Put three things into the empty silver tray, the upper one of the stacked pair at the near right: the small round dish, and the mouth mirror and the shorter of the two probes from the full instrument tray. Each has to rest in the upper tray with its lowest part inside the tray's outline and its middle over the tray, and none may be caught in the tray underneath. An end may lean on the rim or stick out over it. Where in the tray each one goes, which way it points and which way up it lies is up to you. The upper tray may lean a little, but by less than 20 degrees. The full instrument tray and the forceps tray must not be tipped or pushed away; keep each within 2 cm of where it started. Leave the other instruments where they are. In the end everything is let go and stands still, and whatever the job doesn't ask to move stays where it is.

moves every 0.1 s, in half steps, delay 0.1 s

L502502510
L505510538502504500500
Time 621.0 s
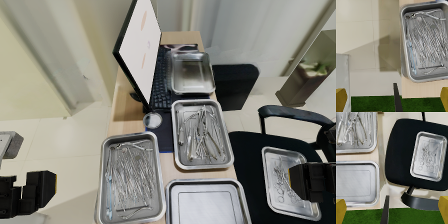C555 R575594282500589546600498503094 L428598280500589546600496508094

L513522577502510502500
L525538626506514501500
L540552665511518502500
L558562692517520503500
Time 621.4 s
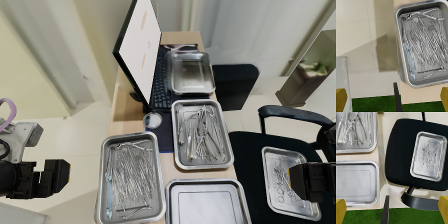C555 R575594282500589546600498503094 L432605291504590543600495501094

L579574705523522502500
L602584708527524501500
L620596699530522498500
L636604683530522498500
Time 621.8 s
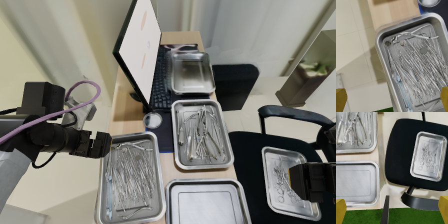C555 R575594282500589546600498503094 L447624318511590542599495485094

L641606660530520496500
L639598636530518496500
L623584610527514495500
L598558587527510495500
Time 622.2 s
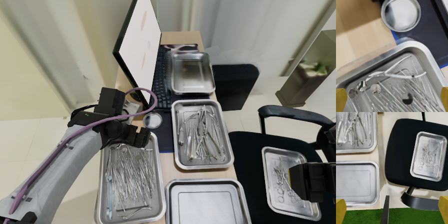C555 R575594282500589546600498503094 L471648337517588544595496470094

L564526567523504493500
L532498551521500494500
L512482540517498495500
L503480534514496497500
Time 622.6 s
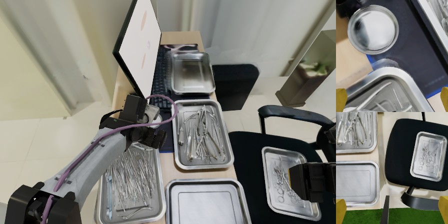C555 R575594282500589546600498503094 L482656342521585548593496465094

L501486526510496498500
L500488522508496498500
L500490520508496498500
L500494518506498499500
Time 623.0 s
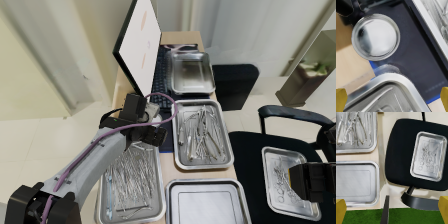C555 R575594282500589546600498503094 L482654344522584550594497465094

L498500513
L499504506
L498504500
hold
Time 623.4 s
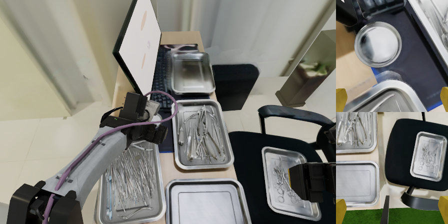C555 R575594282500589546600498503094 L483654346522582552594497466094

hold
hold
L506508509498510511460
L516516519498522523460
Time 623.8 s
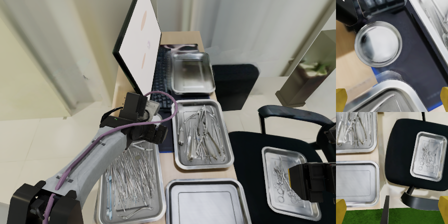C555 R575594282500589546600498503094 L482654346522582552594497466085

L523526524496534533460
L525536515494540542466
L527544505489544547475
L528544499489546549492
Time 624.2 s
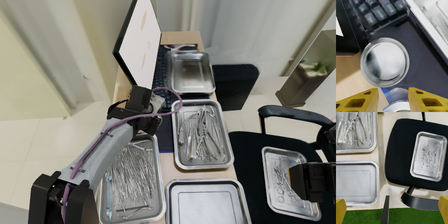C555 R575594282500589546600498503094 L484655354517583553589510456026

L524548497488540543500
L513552495488532535500
L507548493487522527500
L502546489487516519500
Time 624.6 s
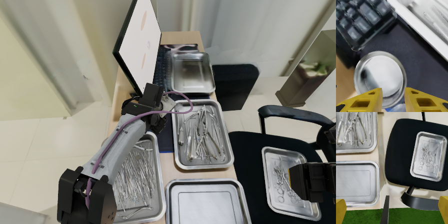C555 R575594282500589546600498503094 L489661358511586550578524442022

L504538489490512512500
L506532489492510510500
L506524489493508507500
L507522493493506505500
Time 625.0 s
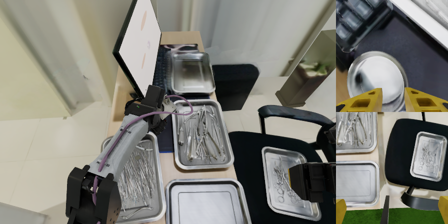C555 R575594282500589546600498503094 L488665359509587548575526439022

L507524493493506505500
L509526494493506505500
L506528489493506505500
L505526485493506505500
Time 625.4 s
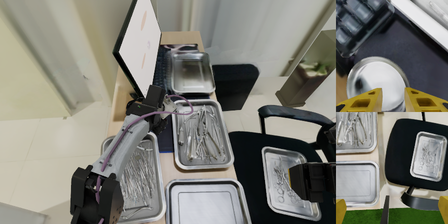C555 R575594282500589546600498503094 L489667361509587549575527439022

L505522483493506505500
L505522483493506503500
L505522483493506503500
L505522483491506504500
L507522482491506506500
L505522483491504504500
L505522483491504504500
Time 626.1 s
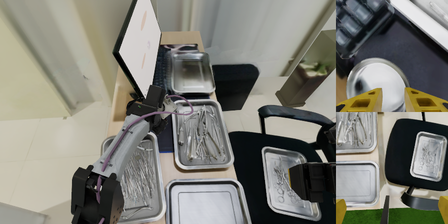C555 R575594282500589546600498503094 L489667361509587549574527438022

L503522483493502503500
L503520485493502503500
L501520485492502502500
L498520488492500502500
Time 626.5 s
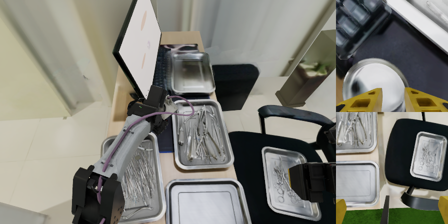C555 R575594282500589546600498503094 L490667360508587549573528437022

L496518491494500501500
L495516493
L493512497
L494506501
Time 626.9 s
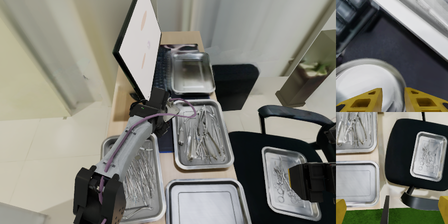C555 R575594282500589546600498503094 L491670358508589545572526435022

L496488511
L497482515506498499500
L496482513506498499500
L498482513506498499500
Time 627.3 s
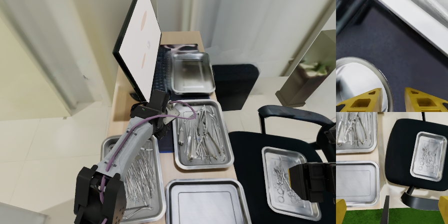C555 R575594282500589546600498503094 L491672357508590543571525435022

L498482511506498497500
L500482510506498497500
L500484510506500497479
L502484510506500499479
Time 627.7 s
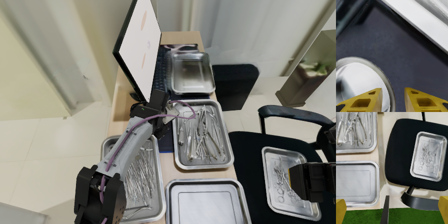C555 R575594282500589546600498503094 L490672357507590543572525435015

L506484509506500499493
L507486505504500497494
L509486504504500497494
L507486505504500497494
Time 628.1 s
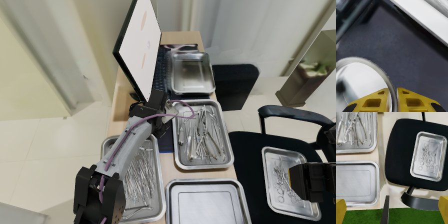C555 R575594282500589546600498503094 L489671358507590544572526435007

L513472502
L516460497
L520454488
L520462478
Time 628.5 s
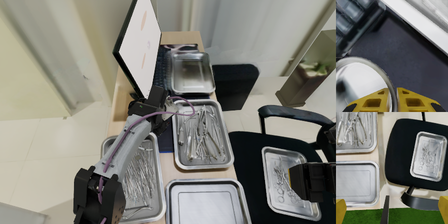C555 R575594282500589546600498503094 L490666360508588547572527437007

L527472462494500501494
L530464457
L530452455
L528436458
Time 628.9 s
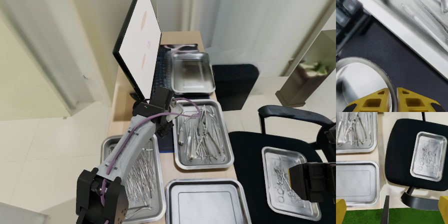C555 R575594282500589546600498503094 L494667355509590543571525435007

L517430474506496499494
L508436490510496498494
L498450498508496500494
L495462497506496501494
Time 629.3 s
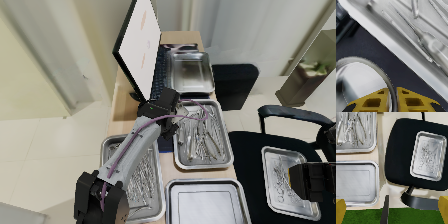C555 R575594282500589546600498503094 L499663351509590543571524434007

L493464497504496501494
L495464497
L495466497
L498470498
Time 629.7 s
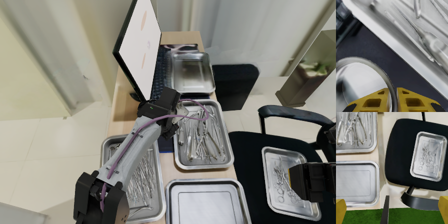C555 R575594282500589546600498503094 L498662351508590544572525435007

L498480498
L498494498
L500506498
L500510498
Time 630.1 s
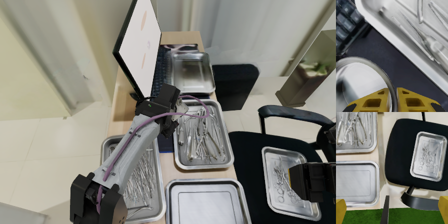C555 R575594282500589546600498503094 L498657351508589546572526436007

L500508500
L500506502
L502506502
L502506502
L502506502
L500506502
L500506502
L517492480
L533478459
L537468448
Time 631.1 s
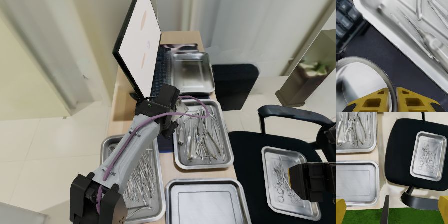C555 R575594282500589546600498503094 L498658350507589544572526436007

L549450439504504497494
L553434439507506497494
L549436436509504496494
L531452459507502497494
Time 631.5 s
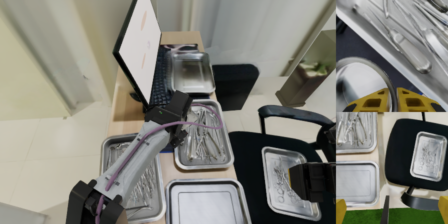C555 R575594282500589546600498503094 L506654339508590542570525433003

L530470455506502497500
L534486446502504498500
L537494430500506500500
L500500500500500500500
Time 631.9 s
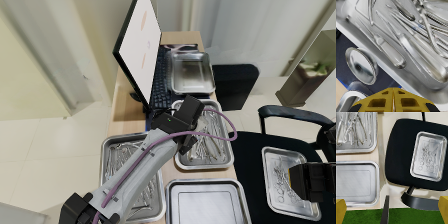C555 R575594282500589546600498503094 L512650331510589544568526431000

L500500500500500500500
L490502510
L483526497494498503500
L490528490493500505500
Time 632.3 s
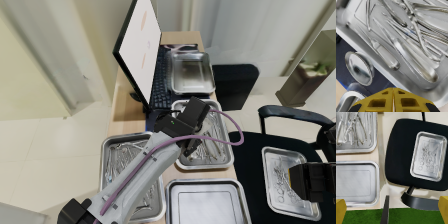C555 R575594282500589546600498503094 L514646331512588546567527431000

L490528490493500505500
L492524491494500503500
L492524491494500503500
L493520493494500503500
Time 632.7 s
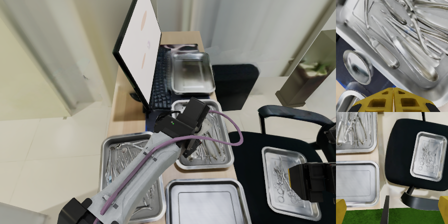C555 R575594282500589546600498503094 L514648330511589545567526431000

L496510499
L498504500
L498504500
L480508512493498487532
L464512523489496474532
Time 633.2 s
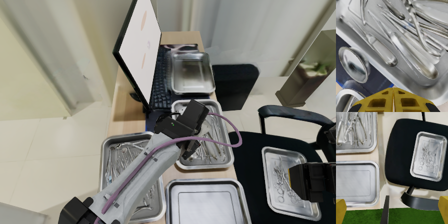C555 R575594282500589546600498503094 L513649329511589544567526431005

L451514532487494464540
L454506534487494456530
L471492530488496451540
L487482527492500447535
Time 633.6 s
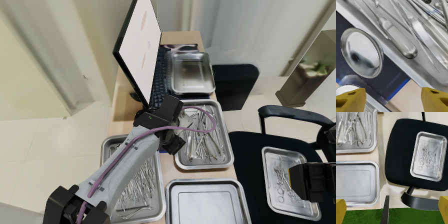C555 R575594282500589546600498503094 L501655334519591537575511434063

L491480526491500445525
L489488525489500443510
L486498523487498445500
L492510522488500449500
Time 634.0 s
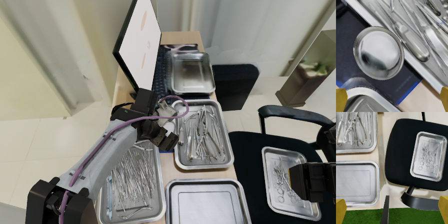C555 R575594282500589546600498503094 L495653340539586534578490438094

L503522514488502460500
L516534507488504470500
L519538502490506478500
L519534502493506483500
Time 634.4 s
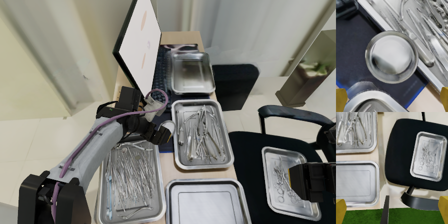C555 R575594282500589546600498503094 L491655343551579532577474441094

L517528505495504487500
L510524508496504489500
L508524509496502491500
L506524509496502491500
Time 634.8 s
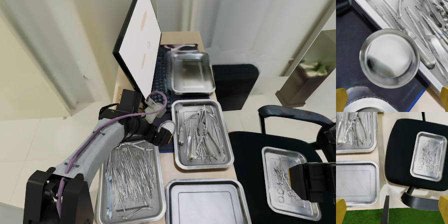C555 R575594282500589546600498503094 L492658344555578530575470441094

L508516511498502490500
L510506510500502490500
L512500508502502491500
L512498508502504491500
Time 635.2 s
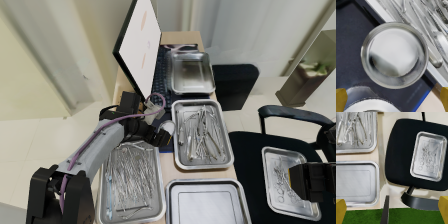C555 R575594282500589546600498503094 L492661344555578529575469442094

L511500506500504492500
L511502504498504492500
L509502504
L507500503
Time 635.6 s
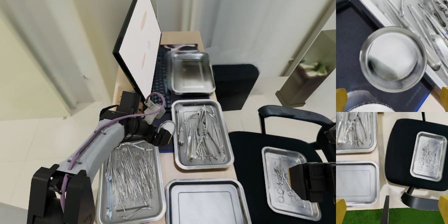C555 R575594282500589546600498503094 L493661345557577529574467441094

hold
hold
hold
hold
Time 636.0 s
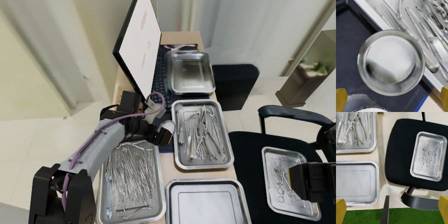C555 R575594282500589546600498503094 L493660345559576528572466440094

L498504498
L498504498
L498504498
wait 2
L502508502
L507516505
L512522508
L514522509
L517518513
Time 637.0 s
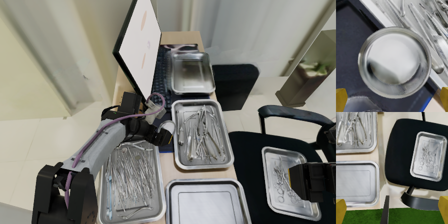C555 R575594282500589546600498503094 L493663346559576528573465441094

L519516515
L519518513
L518520511
L517514505
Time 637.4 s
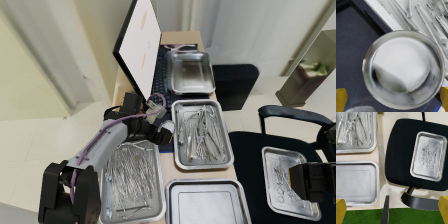C555 R575594282500589546600498503094 L494666348559576528573465441094

L519514504
L519518504
L521520504
L519520504
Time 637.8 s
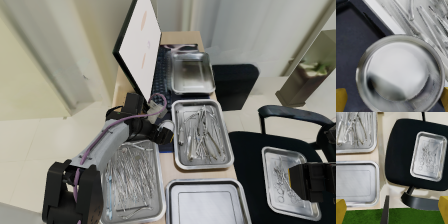C555 R575594282500589546600498503094 L495667349559575529573465441094

L515520501
L512520498
L509520494
L509520494
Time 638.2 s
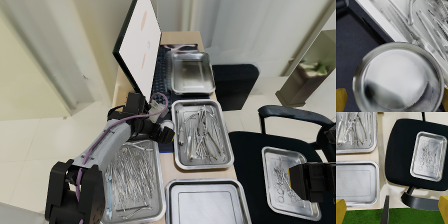C555 R575594282500589546600498503094 L496667350560574530573465441094

L509520494
L509520494
L507520495
L505518493
L500518492
L498518492
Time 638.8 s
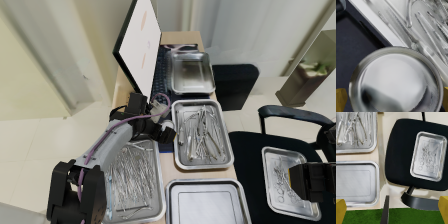C555 R575594282500589546600498503094 L498667351559575530573467440094

L496516491
L498516490
L496516491
L497516493
L497516493
L498516492
L498516492
L498516492
L497516493
L498516492
L501510496
L506504501
L506504501
L504504499
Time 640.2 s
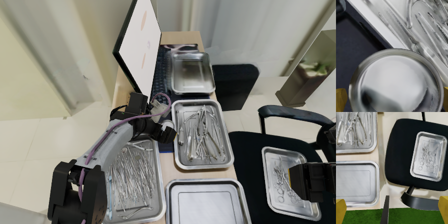C555 R575594282500589546600498503094 L498667351559575531573467440094

L501506494
L501504494
L501504494
L501504494
L501504494
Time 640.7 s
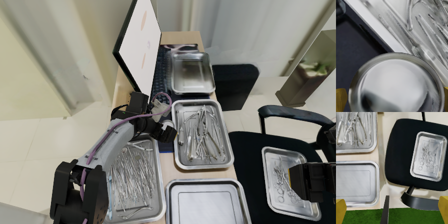C555 R575594282500589546600498503094 L498667352559575530573467440094

L501504494
L501504496
L501504496
L501504496
L501504496
L501502496
L501504496
L501504496
L501502496
L501502496
L500500500
L500498502
hold
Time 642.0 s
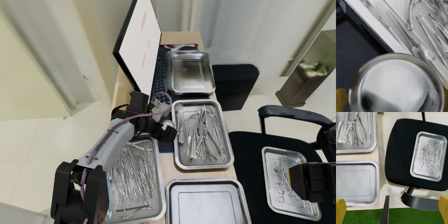C555 R575594282500589546600498503094 L499667352559575530573467440094

hold
L500498502502500500472
L500498502502500500472
L500496502502500500485
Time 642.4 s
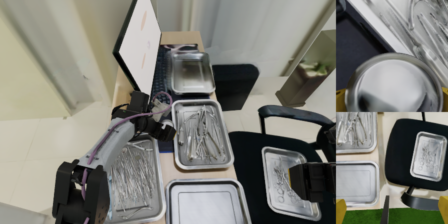C555 R575594282500589546600498503094 L498668352558576529574466441082

L502496502502500500485
L502496502502500500485
L502478498
L503462493
L506446487
L506430480
L511416471
L517404470506502499490
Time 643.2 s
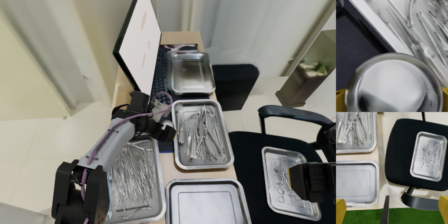C555 R575594282500589546600498503094 L499668350558577528574465443082

L521390471510502498490
L521380473511502496490
L516384487513502495490
L506390501517500493490
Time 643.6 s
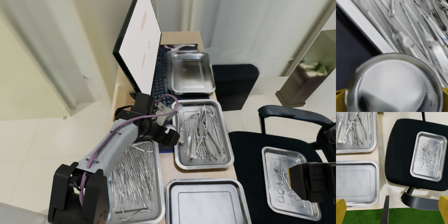C555 R575594282500589546600498503094 L502666344556580523574465443082

L498398513519500492490
L497400517521498492490
L498400519521498492490
L496400519521498492490
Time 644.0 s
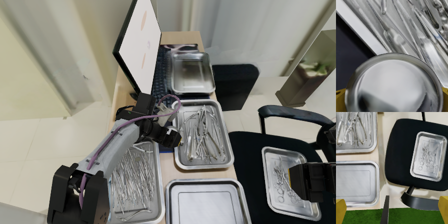C555 R575594282500589546600498503094 L502665342556580522574464444082

L498404519521500492490
L501412524523500491490
L507422525523502491490
L507442523519502494490
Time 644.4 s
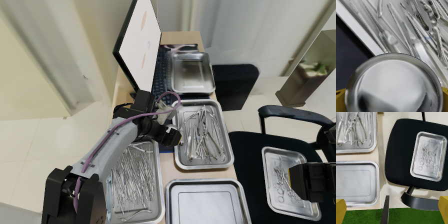C555 R575594282500589546600498503094 L502658341556580523575464444082

L506466521515502495490
L505484517509502496490
L503492514507502497490
L502494510
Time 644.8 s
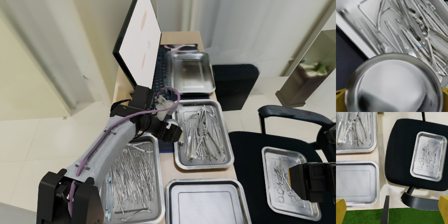C555 R575594282500589546600498503094 L503653343558577528574466442082

L500498508
L499502504
L496504503
L498508500
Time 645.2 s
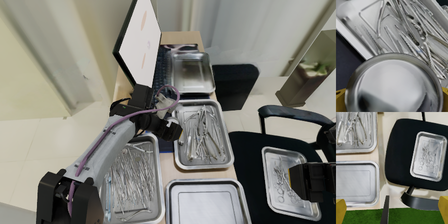C555 R575594282500589546600498503094 L503651344559575529573466441082

L498508498
L500508498
L500508498
L500508498
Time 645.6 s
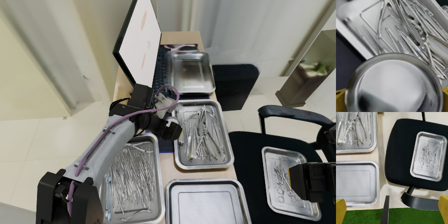C555 R575594282500589546600498503094 L503651344559575529573467440082

L500508498
L500508498
L515498475497500505490
L531486451497502507490
L537480440497502507490
L547466430500504510490
L554452430507504513490
L548456432507502515490
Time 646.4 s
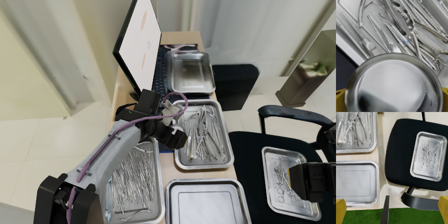C555 R575594282500589546600498503094 L509652336557578525571467438082

L543470428505500517490
L539484427504500520490
L535494428502498520490
L534498426502498520490
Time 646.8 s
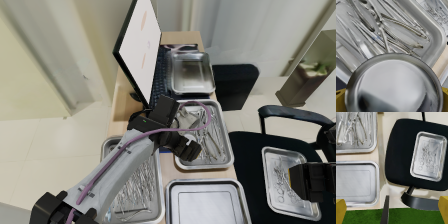C555 R575594282500589546600498503094 L518648324553581523569474433082

L534500426502500522490
L533500428502500522490
L533502426502500522490
L527506421502498522490
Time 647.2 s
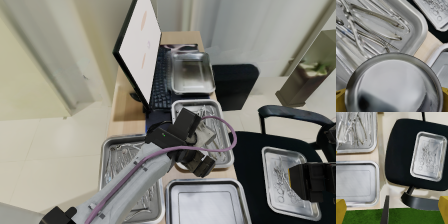C555 R575594282500589546600498503094 L527649313548585522567480429082

L523508420500498522490
L524506422501498524490
L526504424503498524490
L522506424503496524490
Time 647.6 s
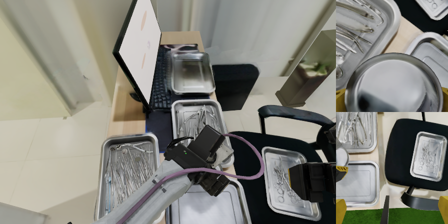C555 R575594282500589546600498503094 L535651300541589520565487425082

L524506424502496522490
L522510424502496522490
L518510427502496522490
L516528434502494520490
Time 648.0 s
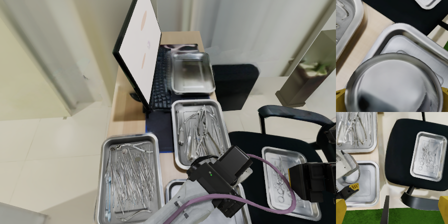C555 R575594282500589546600498503094 L543653288535592518562492422082

L513544442503492516490
L509556453503490514490
L497554472502490512490
L492556489502490510490
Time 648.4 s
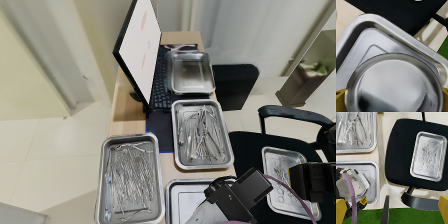C555 R575594282500589546600498503094 L547656277532593518560495420082

L490560502503490507490
L486566503502490510490
L486568501502490510490
L486562501502492510490
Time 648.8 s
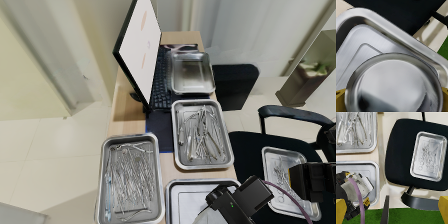C555 R575594282500589546600498503094 L548661276532593518561495421082

L486554501502492510490
L486550503502492510490
L486548501502492510490
L484550499502492510490
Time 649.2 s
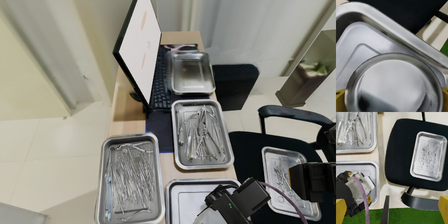C555 R575594282500589546600498503094 L549664276532593519561495421082

L481552498500492510490
L481546498500492510490
L481540498500492510490
L483534495500494510514
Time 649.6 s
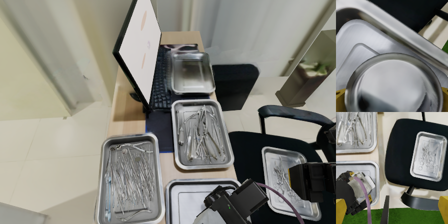C555 R575594282500589546600498503094 L549667276532593519561495421082

L483534495500494510513
L481534496500494512511
L481534496500494512500
L481532496498494513500
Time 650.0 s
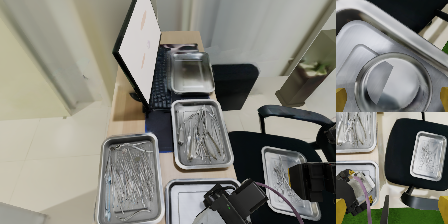C555 R575594282500589546600498503094 L549667277532593520562495422094

L483524497500494508500
L489512498499496506500
L493504497
hold
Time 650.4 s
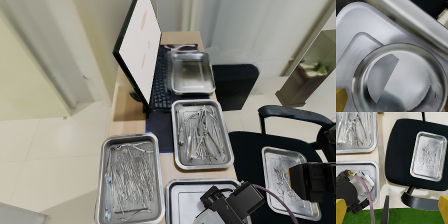C555 R575594282500589546600498503094 L546671277527594520564498423094

hold
L502496498
hold
L502496500
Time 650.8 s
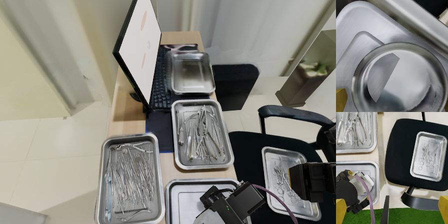C555 R575594282500589546600498503094 L546672277527594521565498424094

L502496500
L504494501
L504494501
L504494501
L504496501
L504496501
L504498501
L502498500
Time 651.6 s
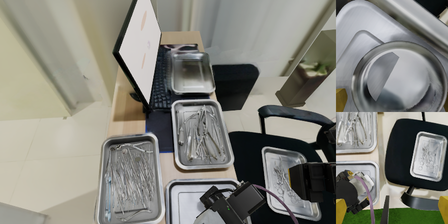C555 R575594282500589546600498503094 L546671277526594520565499424094

hold
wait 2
L500462500
L500424500
L477398509496488501500
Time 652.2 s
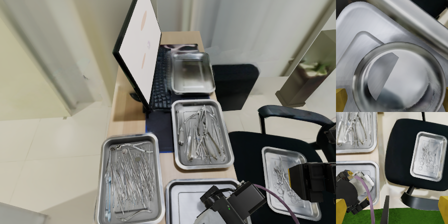C555 R575594282500589546600498503094 L546670277526594520565499424094

L452388515492474502500
L420410518488464502491
L401434525486458503491
L409460524489462504494
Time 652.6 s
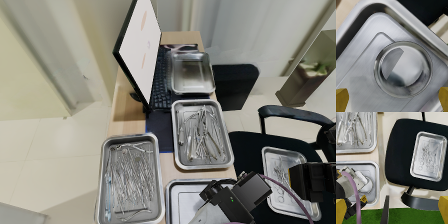C555 R575594282500589546600498503094 L542658279524595520571497430088

L408482520487462505486
L407494514485462507486
L420494507487468505492
L417486514488464502486
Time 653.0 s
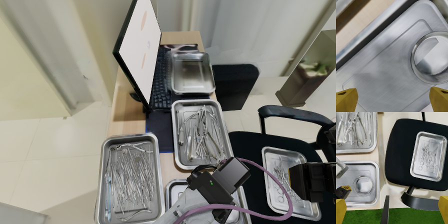C555 R575594282500589546600498503094 L529656284517597518583496445072

L414482517488462502486
L429482512490468502493
L421484513488466502487
L415488513486462503487
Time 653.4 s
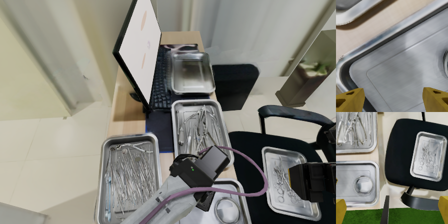C555 R575594282500589546600498503094 L518656289512598515592495460055

L426488506488468502492
L418486510488464502486
L416486508488464502486
L429484504490470502493
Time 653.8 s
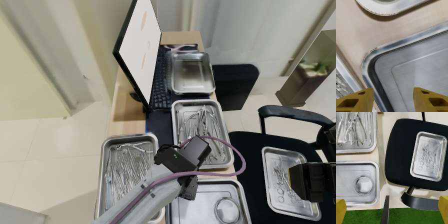C555 R575594282500589546600498503094 L508657293507599512597495476036

L422486507489466504486
L418486506487464505486
L427486504488468502492
L420486509488466502500
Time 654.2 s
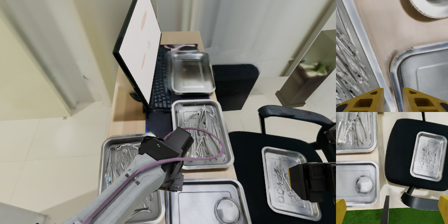C555 R575594282500589546600498503094 L496657296504600507600497493019

L425486511488466502500
L429486512490468502500
L437488510491472504500
L448494504491478504500
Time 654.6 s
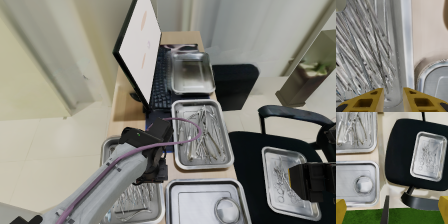C555 R575594282500589546600498503094 L485656300502600504600498509018

L457498500491482504500
L461502497489484504500
L465506497489486504500
L469506496491486504500
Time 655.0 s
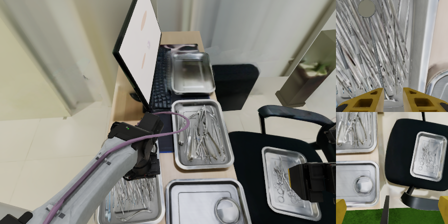C555 R575594282500589546600498503094 L480655302501600503599499517018

L471506496490488502500
L471504496490488502500
L471504498490488502500
L476504494492490502500
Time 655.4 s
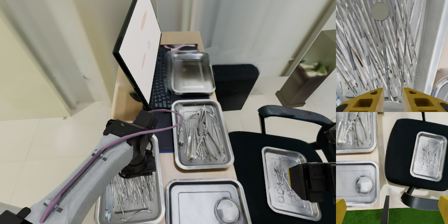C555 R575594282500589546600498503094 L476656303500600501598499522018

L482504491492494502500
L488504488492496502500
L490504490492496502500
L490504490494496501500
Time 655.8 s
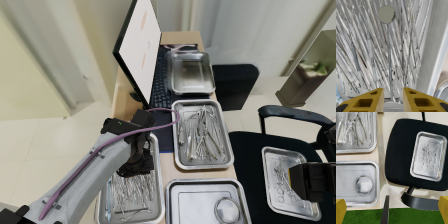C555 R575594282500589546600498503094 L475656304500600500597500523018

L490504490494496501500
L490502492494496501500
L492502491
L497502494
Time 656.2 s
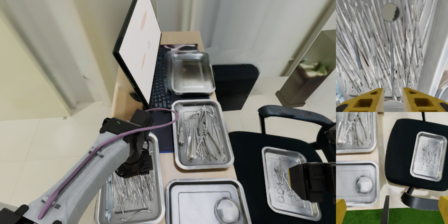C555 R575594282500589546600498503094 L474656303500600499597501524018

hold
hold
hold
hold
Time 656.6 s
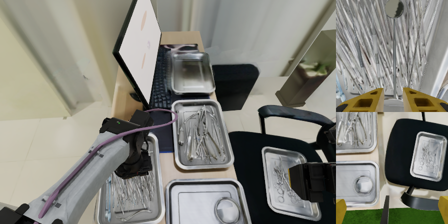C555 R575594282500589546600498503094 L474656302499600497597501525018

hold
L502522498
L503546493
L502570491
L503580493
L507568503
L508554509506502499500
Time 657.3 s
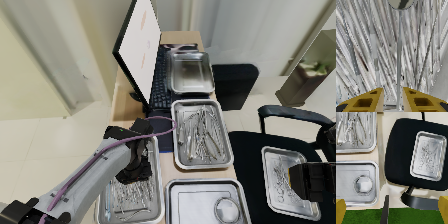C555 R575594282500589546600498503094 L473665300499600495597503526018

L506536509508502498500
L505528507506502499500
L503522504
L502520502
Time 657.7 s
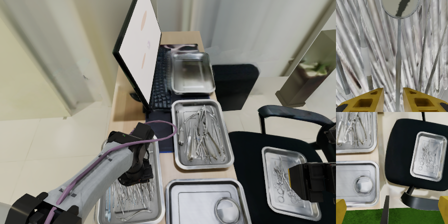C555 R575594282500589546600498503094 L473670301499600497597501526018

L502516498
L499514494
L499514494
L499512494
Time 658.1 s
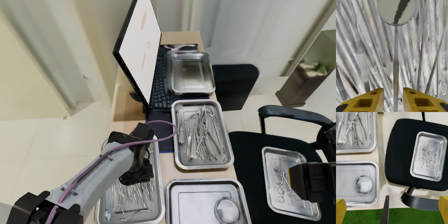C555 R575594282500589546600498503094 L473671302500600498597501526018

L501512494
L499510494
L498510492
L498510490
L498510492498502502482
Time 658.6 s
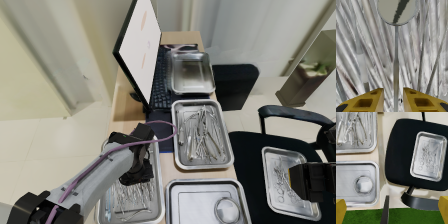C555 R575594282500589546600498503094 L473671302500600498597501526018

L498510490498502502482
L496510491496502503495
L494510491
L494510491
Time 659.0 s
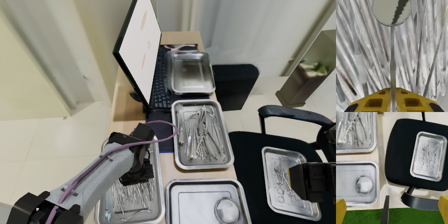C555 R575594282500589546600498503094 L474671302500600499597500526004

L496510491
L496504491
L496496491
L497472493
L497450493
L497422493
L500396500
L502406508506500499496
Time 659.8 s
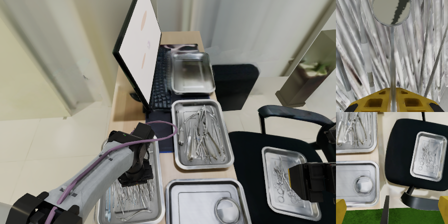C555 R575594282500589546600498503094 L473669300499600495597503526005

L501426506508500498496
L500444500506500499496
L500452502508502498496
L502452508510502498496
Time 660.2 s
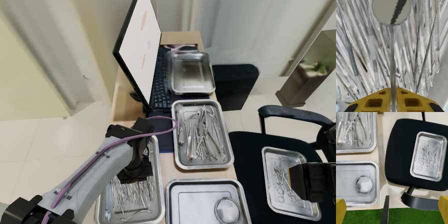C555 R575594282500589546600498503094 L473664300498600493597503525005

L502452510510502498496
L502456512510500498496
L502468510508500498496
L501486504
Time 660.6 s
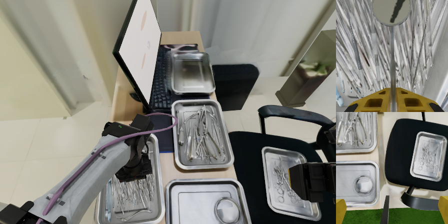C555 R575594282500589546600498503094 L473659301499600497597502526005

hold
L500506500
L500506502
L500506502
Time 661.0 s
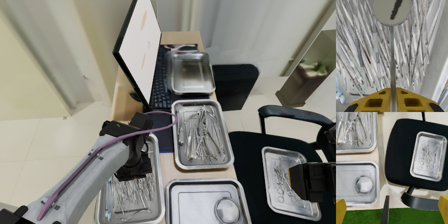C555 R575594282500589546600498503094 L473657301499600498597501525005

L500506502
L500506502
L500506502
L500506502
L500506502
L500508500
L528508486500514500496
L554508473500530500496
L554508473500530500496
L561510466498536498496
L558510464498540498496
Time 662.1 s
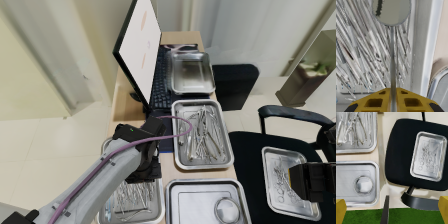C555 R575594282500589546600498503094 L482657298499600499599501513005

L539510472498532500496
L547510468498536500496
L556512463496542501496
L567512458496548501496
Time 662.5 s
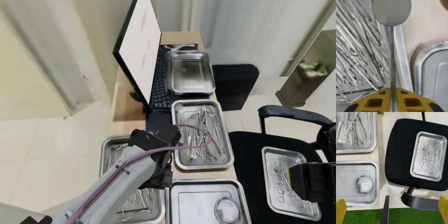C555 R575594282500589546600498503094 L490657294499600499600501495005

L575512457496554501496
L576510459498554500496
L574508461498554498496
L574506461498554500496
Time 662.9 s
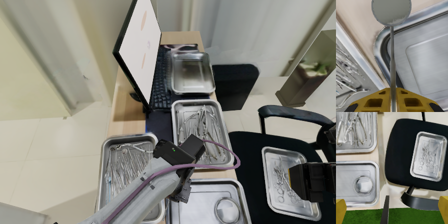C555 R575594282500589546600498503094 L504658287499600499595501469005

L574508461496554501496
L550508472496538501497
L545518469496536501496
L544526467494534503497
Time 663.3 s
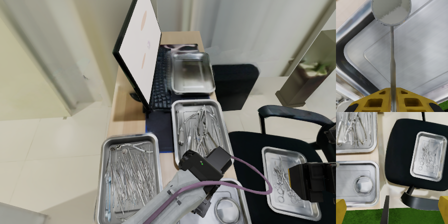C555 R575594282500589546600498503094 L516659281499600500584501446004

L544526473496530501497
L533540481496520501497
L518544486498512500497
L507548497
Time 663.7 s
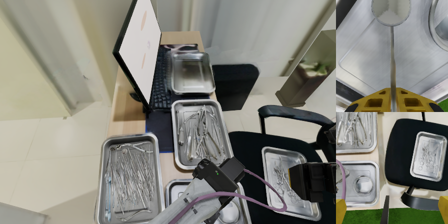C555 R575594282500589546600498503094 L522663277498600499576501435004

L502550498
L499548496
L499542496
L500536498
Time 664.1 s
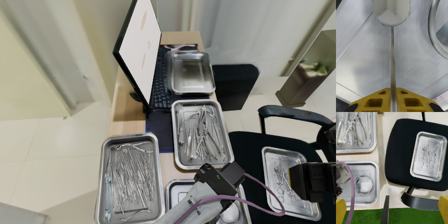C555 R575594282500589546600498503094 L523668276498600499575501434004

L500534498
L497536496
L497538494
L495532495
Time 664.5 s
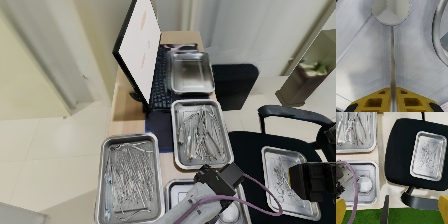C555 R575594282500589546600498503094 L524670277499600499575501434005

L495526495
L495520493
L493518493496500501514
L492518491496500501513
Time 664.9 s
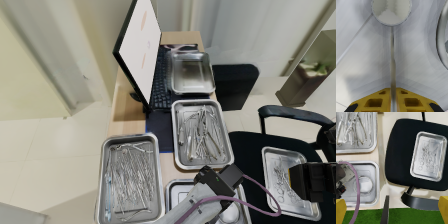C555 R575594282500589546600498503094 L524672277499600499575501434005

L493516493496500501510
L495512493
L499506496
L502504498
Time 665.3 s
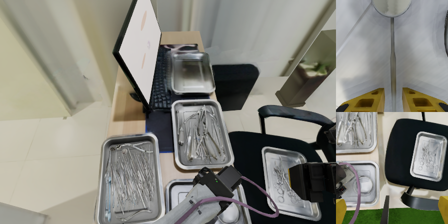C555 R575594282500589546600498503094 L523674276498600499575501434017

L500504498
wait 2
L500504498
L500504498
hold
L500504498
L500504498
L500504498
L500504498
hold
L500504498
L500504498
L500462498
L500422498
L481390508500482500500
L463364517502466500500
L433384523502456500500
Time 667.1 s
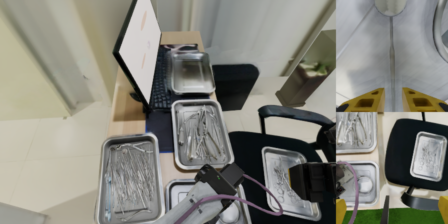C555 R575594282500589546600498503094 L523668276497600497576501435017

L410406530502452500500
L412432527504456499500
L410456522502458500500
L414466521502458500500
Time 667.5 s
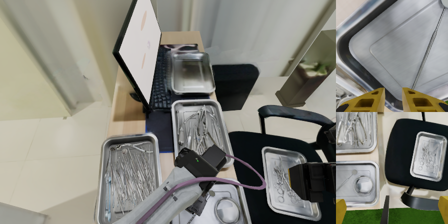C555 R575594282500589546600498503094 L511659282497600497588501452017

L427466522506462497500
L429462532509460496500
L430462536511458496500
L437462533511462496500
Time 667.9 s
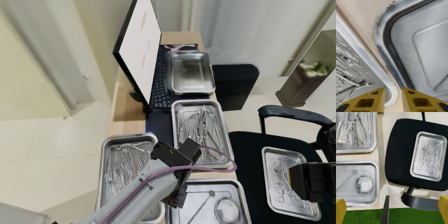C555 R575594282500589546600498503094 L497660285496600494595502469017

L431464534509460496500
L427466535509460496500
L431466532509462496500
L427466533510460498500
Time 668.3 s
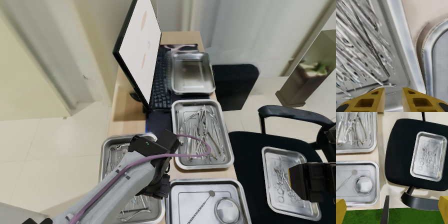C555 R575594282500589546600498503094 L486660290497600493599502487017

L427466533510462498500
L429466532512462498500
L451464522510472498500
L461464518510476498500
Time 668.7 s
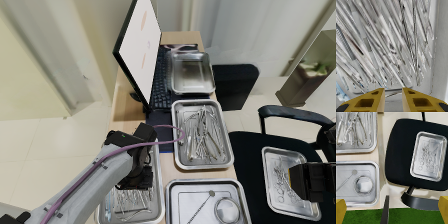C555 R575594282500589546600498503094 L474661294498600493600502505017

L465464519510480498500
L463464519510480498500
L461464520510480500500
L467464517510482500500
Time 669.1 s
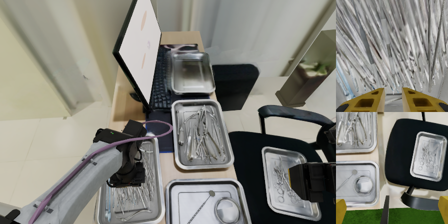C555 R575594282500589546600498503094 L468661296499600493599502513017

L476464513510486500500
L478466512508486500500
L478466512508486500500
L476466513508486500500
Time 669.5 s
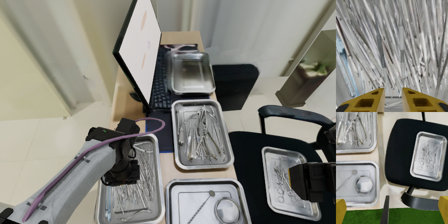C555 R575594282500589546600498503094 L465661297499600494598502518017

L476466513508488500500
L482466512508490500500
L490466510508492500500
L494466509508492500500
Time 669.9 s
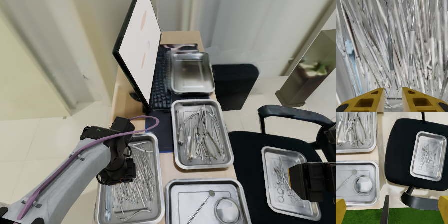C555 R575594282500589546600498503094 L462661298499600494598502521017

L496466509508494500500
L496466509508494500500
L496466509508494500500
L496466509508494500500
L495470507508496500500
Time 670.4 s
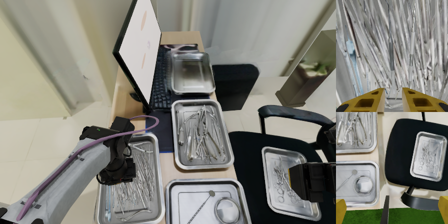C555 R575594282500589546600498503094 L462660298500600495597501523017

L494478503
L496492499
L496502499
L498506498
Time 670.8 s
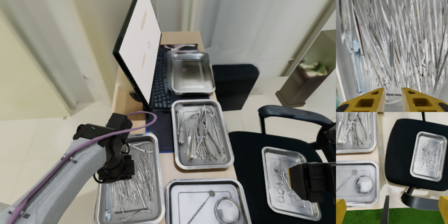C555 R575594282500589546600498503094 L462656299500600498597500524017

L498506500
L498506500
L500506500
L500506500
L500506500
L500506500
L500506500
L500504500
L501528496
L500550492
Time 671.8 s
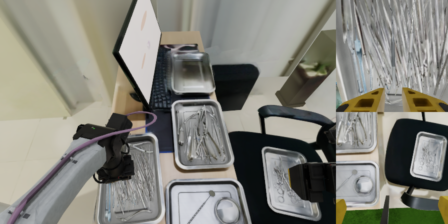C555 R575594282500589546600498503094 L461656299500600498597501524017

L500570488
L500576492
L503566504
L503558507
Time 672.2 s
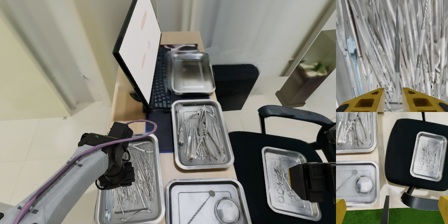C555 R575594282500589546600498503094 L461665296499600496597502524017

L503544507
L503534504
L502526502
L502524498
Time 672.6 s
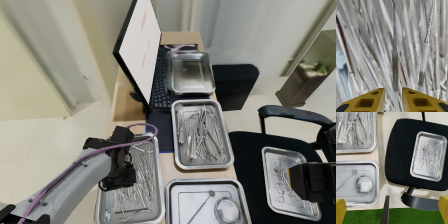C555 R575594282500589546600498503094 L461670298500600499597501524017

L501522496
L500520492
L500518492
L500518492
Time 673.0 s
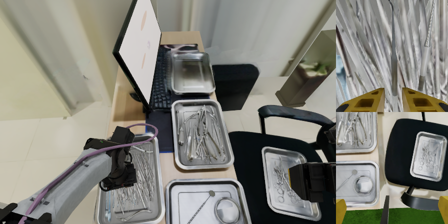C555 R575594282500589546600498503094 L461670298500600499597500524017

L500516490
L500516490
L500514492
L501510494
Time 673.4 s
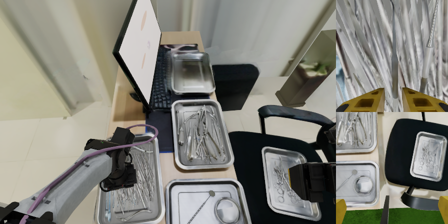C555 R575594282500589546600498503094 L461671298500600499597501524017

L501510494496500501484
L501510494496502501484
L501508494496500501495
L501508494
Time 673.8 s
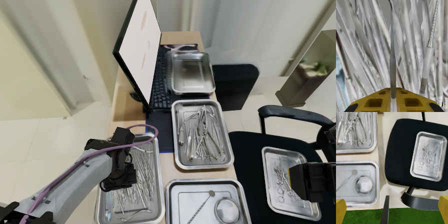C555 R575594282500589546600498503094 L461671298500600499597501524005

L501508494
L499508494
L499502496
L499496496
L499472496
L499448496
L501420496
L503396504
L503408507
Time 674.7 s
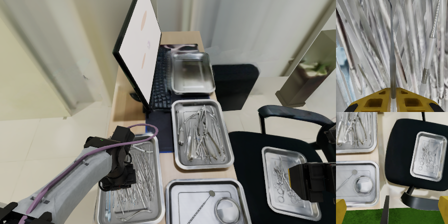C555 R575594282500589546600498503094 L461668297499600495597503524005

L501428504506500499496
L500446498506500499496
L500448502507500497496
L502450510511500496496
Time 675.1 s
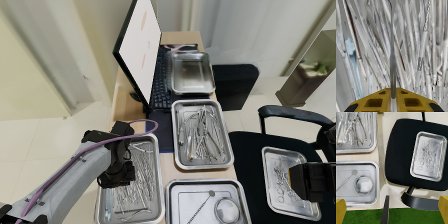C555 R575594282500589546600498503094 L461664296498600492597504524004

L504450511511500496496
L505452513513500495496
L504462511511500496496
L503480506506500499496
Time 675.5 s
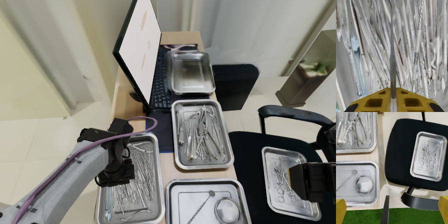C555 R575594282500589546600498503094 L461659298499600496597502524004

hold
L502508498
L500508500
L500508500
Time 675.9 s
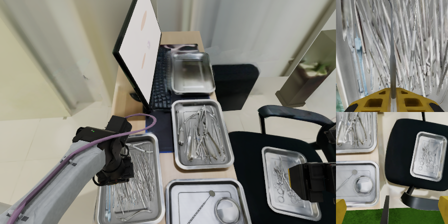C555 R575594282500589546600498503094 L461657298499600498597501524004

L500508500
L500508500
L500508500
L500508500
L500508500
L500508500
L500506500
L500504500
hold
L527502491500514500497
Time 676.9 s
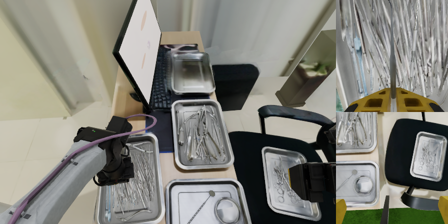C555 R575594282500589546600498503094 L461658298499600497597501525004

L555502481500528500496
L557502481500530500496
L566504475500538500496
L566504471500542500496
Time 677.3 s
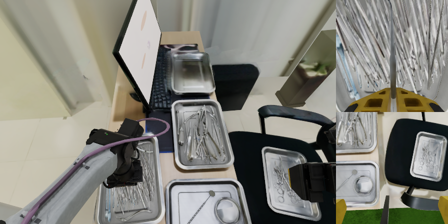C555 R575594282500589546600498503094 L469658296499600498599501514005

L546504477500534500496
L554504473498540500496
L562504472498546500497
L575504469498552500496
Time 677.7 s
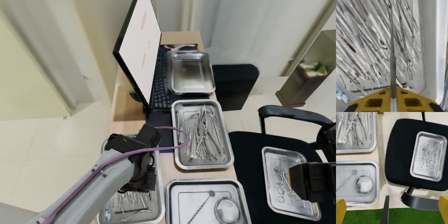C555 R575594282500589546600498503094 L479658292499600498600501496005

L583504467498556500496
L584500471500558498496
L582496474502558498496
L554494483500540498496
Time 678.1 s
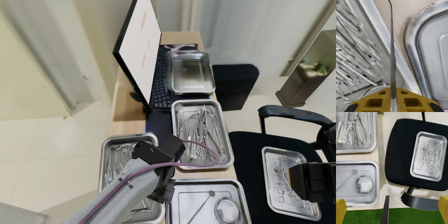C555 R575594282500589546600498503094 L493660287498600498595501470005

L555494481500540498497
L561496478498544500497
L549496480498536500496
L558508474498538500496
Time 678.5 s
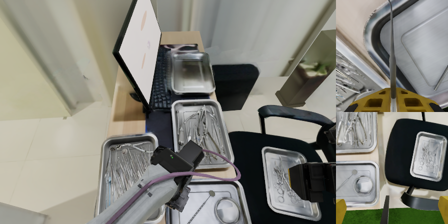C555 R575594282500589546600498503094 L503660284499600499587500451004

L558516472498536500497
L555518477498534500497
L538530486500524500497
L523534493500514498497
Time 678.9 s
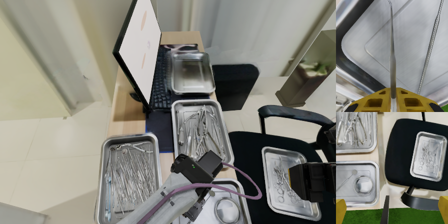C555 R575594282500589546600498503094 L512663279497600498578500438004

L513536502502508498497
L506538499
L504538497
L502532498
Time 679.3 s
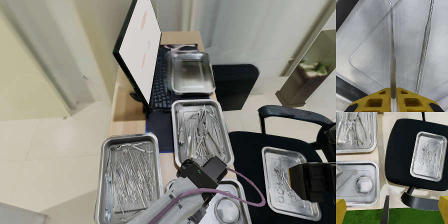C555 R575594282500589546600498503094 L514668278498600498576500436004

L502526500
L504524497
L502524498
L501526496
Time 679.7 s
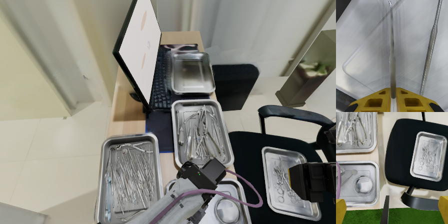C555 R575594282500589546600498503094 L514671279498600498576500436004

L499522496
L499516494
L499510494
L499508494498504500514
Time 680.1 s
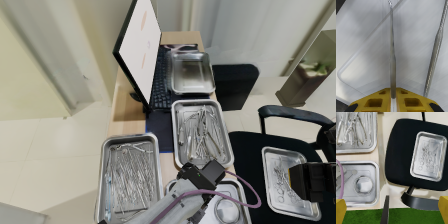C555 R575594282500589546600498503094 L515673279498600498576500436004

L497506494498504500513
L497506494498504500510
L497506494
L499504496
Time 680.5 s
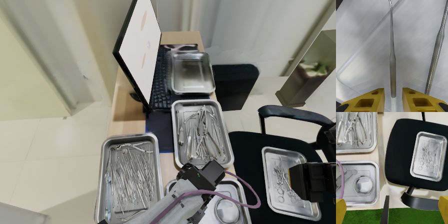C555 R575594282500589546600498503094 L514674279498600498576500435017

L499504496
L497504496
L497504496
L497504496
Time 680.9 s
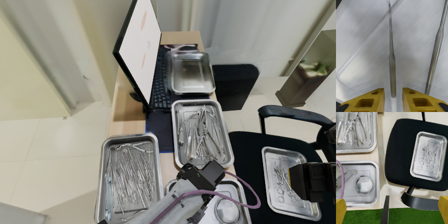C555 R575594282500589546600498503094 L514674279498600498575500434017

L497504496
L497504496
L497504496
L497504496
L497504496
L497504496
L497504496
L497504496
L497504496
L497504496
L497460496
L497418496
L500376500500500500510
L505340505504500497510
L503322504503500495536
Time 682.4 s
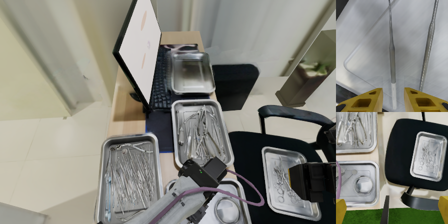C555 R575594282500589546600498503094 L515667279497600497575500434023

L495318493502500498531
L485366485500498500517
L480416480
L475460476495498505500
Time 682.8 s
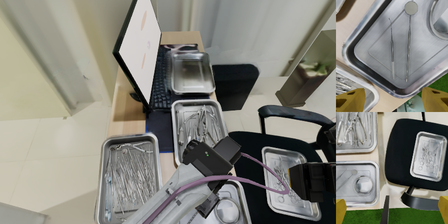C555 R575594282500589546600498503094 L517646281500600500575500434057

L485470485
L492470491
L495470495
L500470498
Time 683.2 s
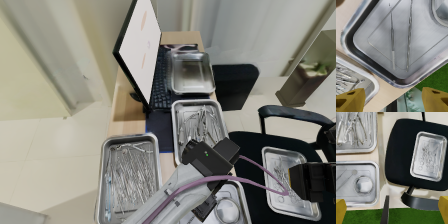C555 R575594282500589546600498503094 L515646279496600496575500434057

L502470502505498495500
L503474504505498495500
L502484502
hold
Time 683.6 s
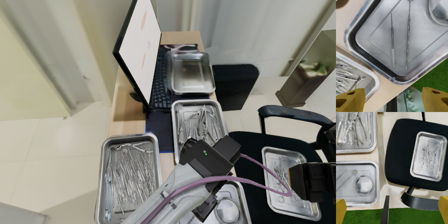C555 R575594282500589546600498503094 L515642279498600498575500434057

L500504500
L502506502
L500506502
L500506502
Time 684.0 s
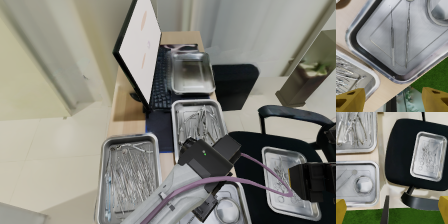C555 R575594282500589546600498503094 L515641279498600499575500434057

L502506502
L500506502
L500506502
L500506502
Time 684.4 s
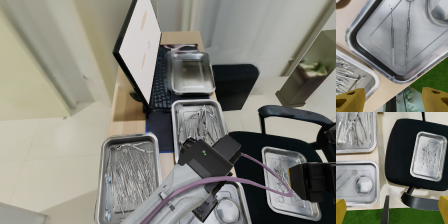C555 R575594282500589546600498503094 L515641279498600499575500434057

L500506502
L500506502
L502506500
L500506502
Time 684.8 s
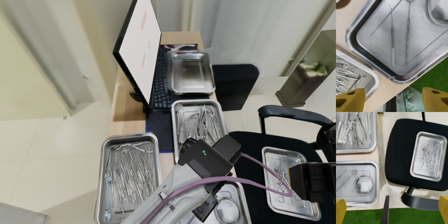C555 R575594282500589546600498503094 L515641279498600499575500434057

L500506500
L500506500
L500506500
L500504498
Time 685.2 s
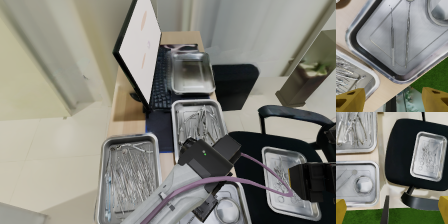C555 R575594282500589546600498503094 L515641279498600499575500434057

L500504498
L500504498
L500504500
done
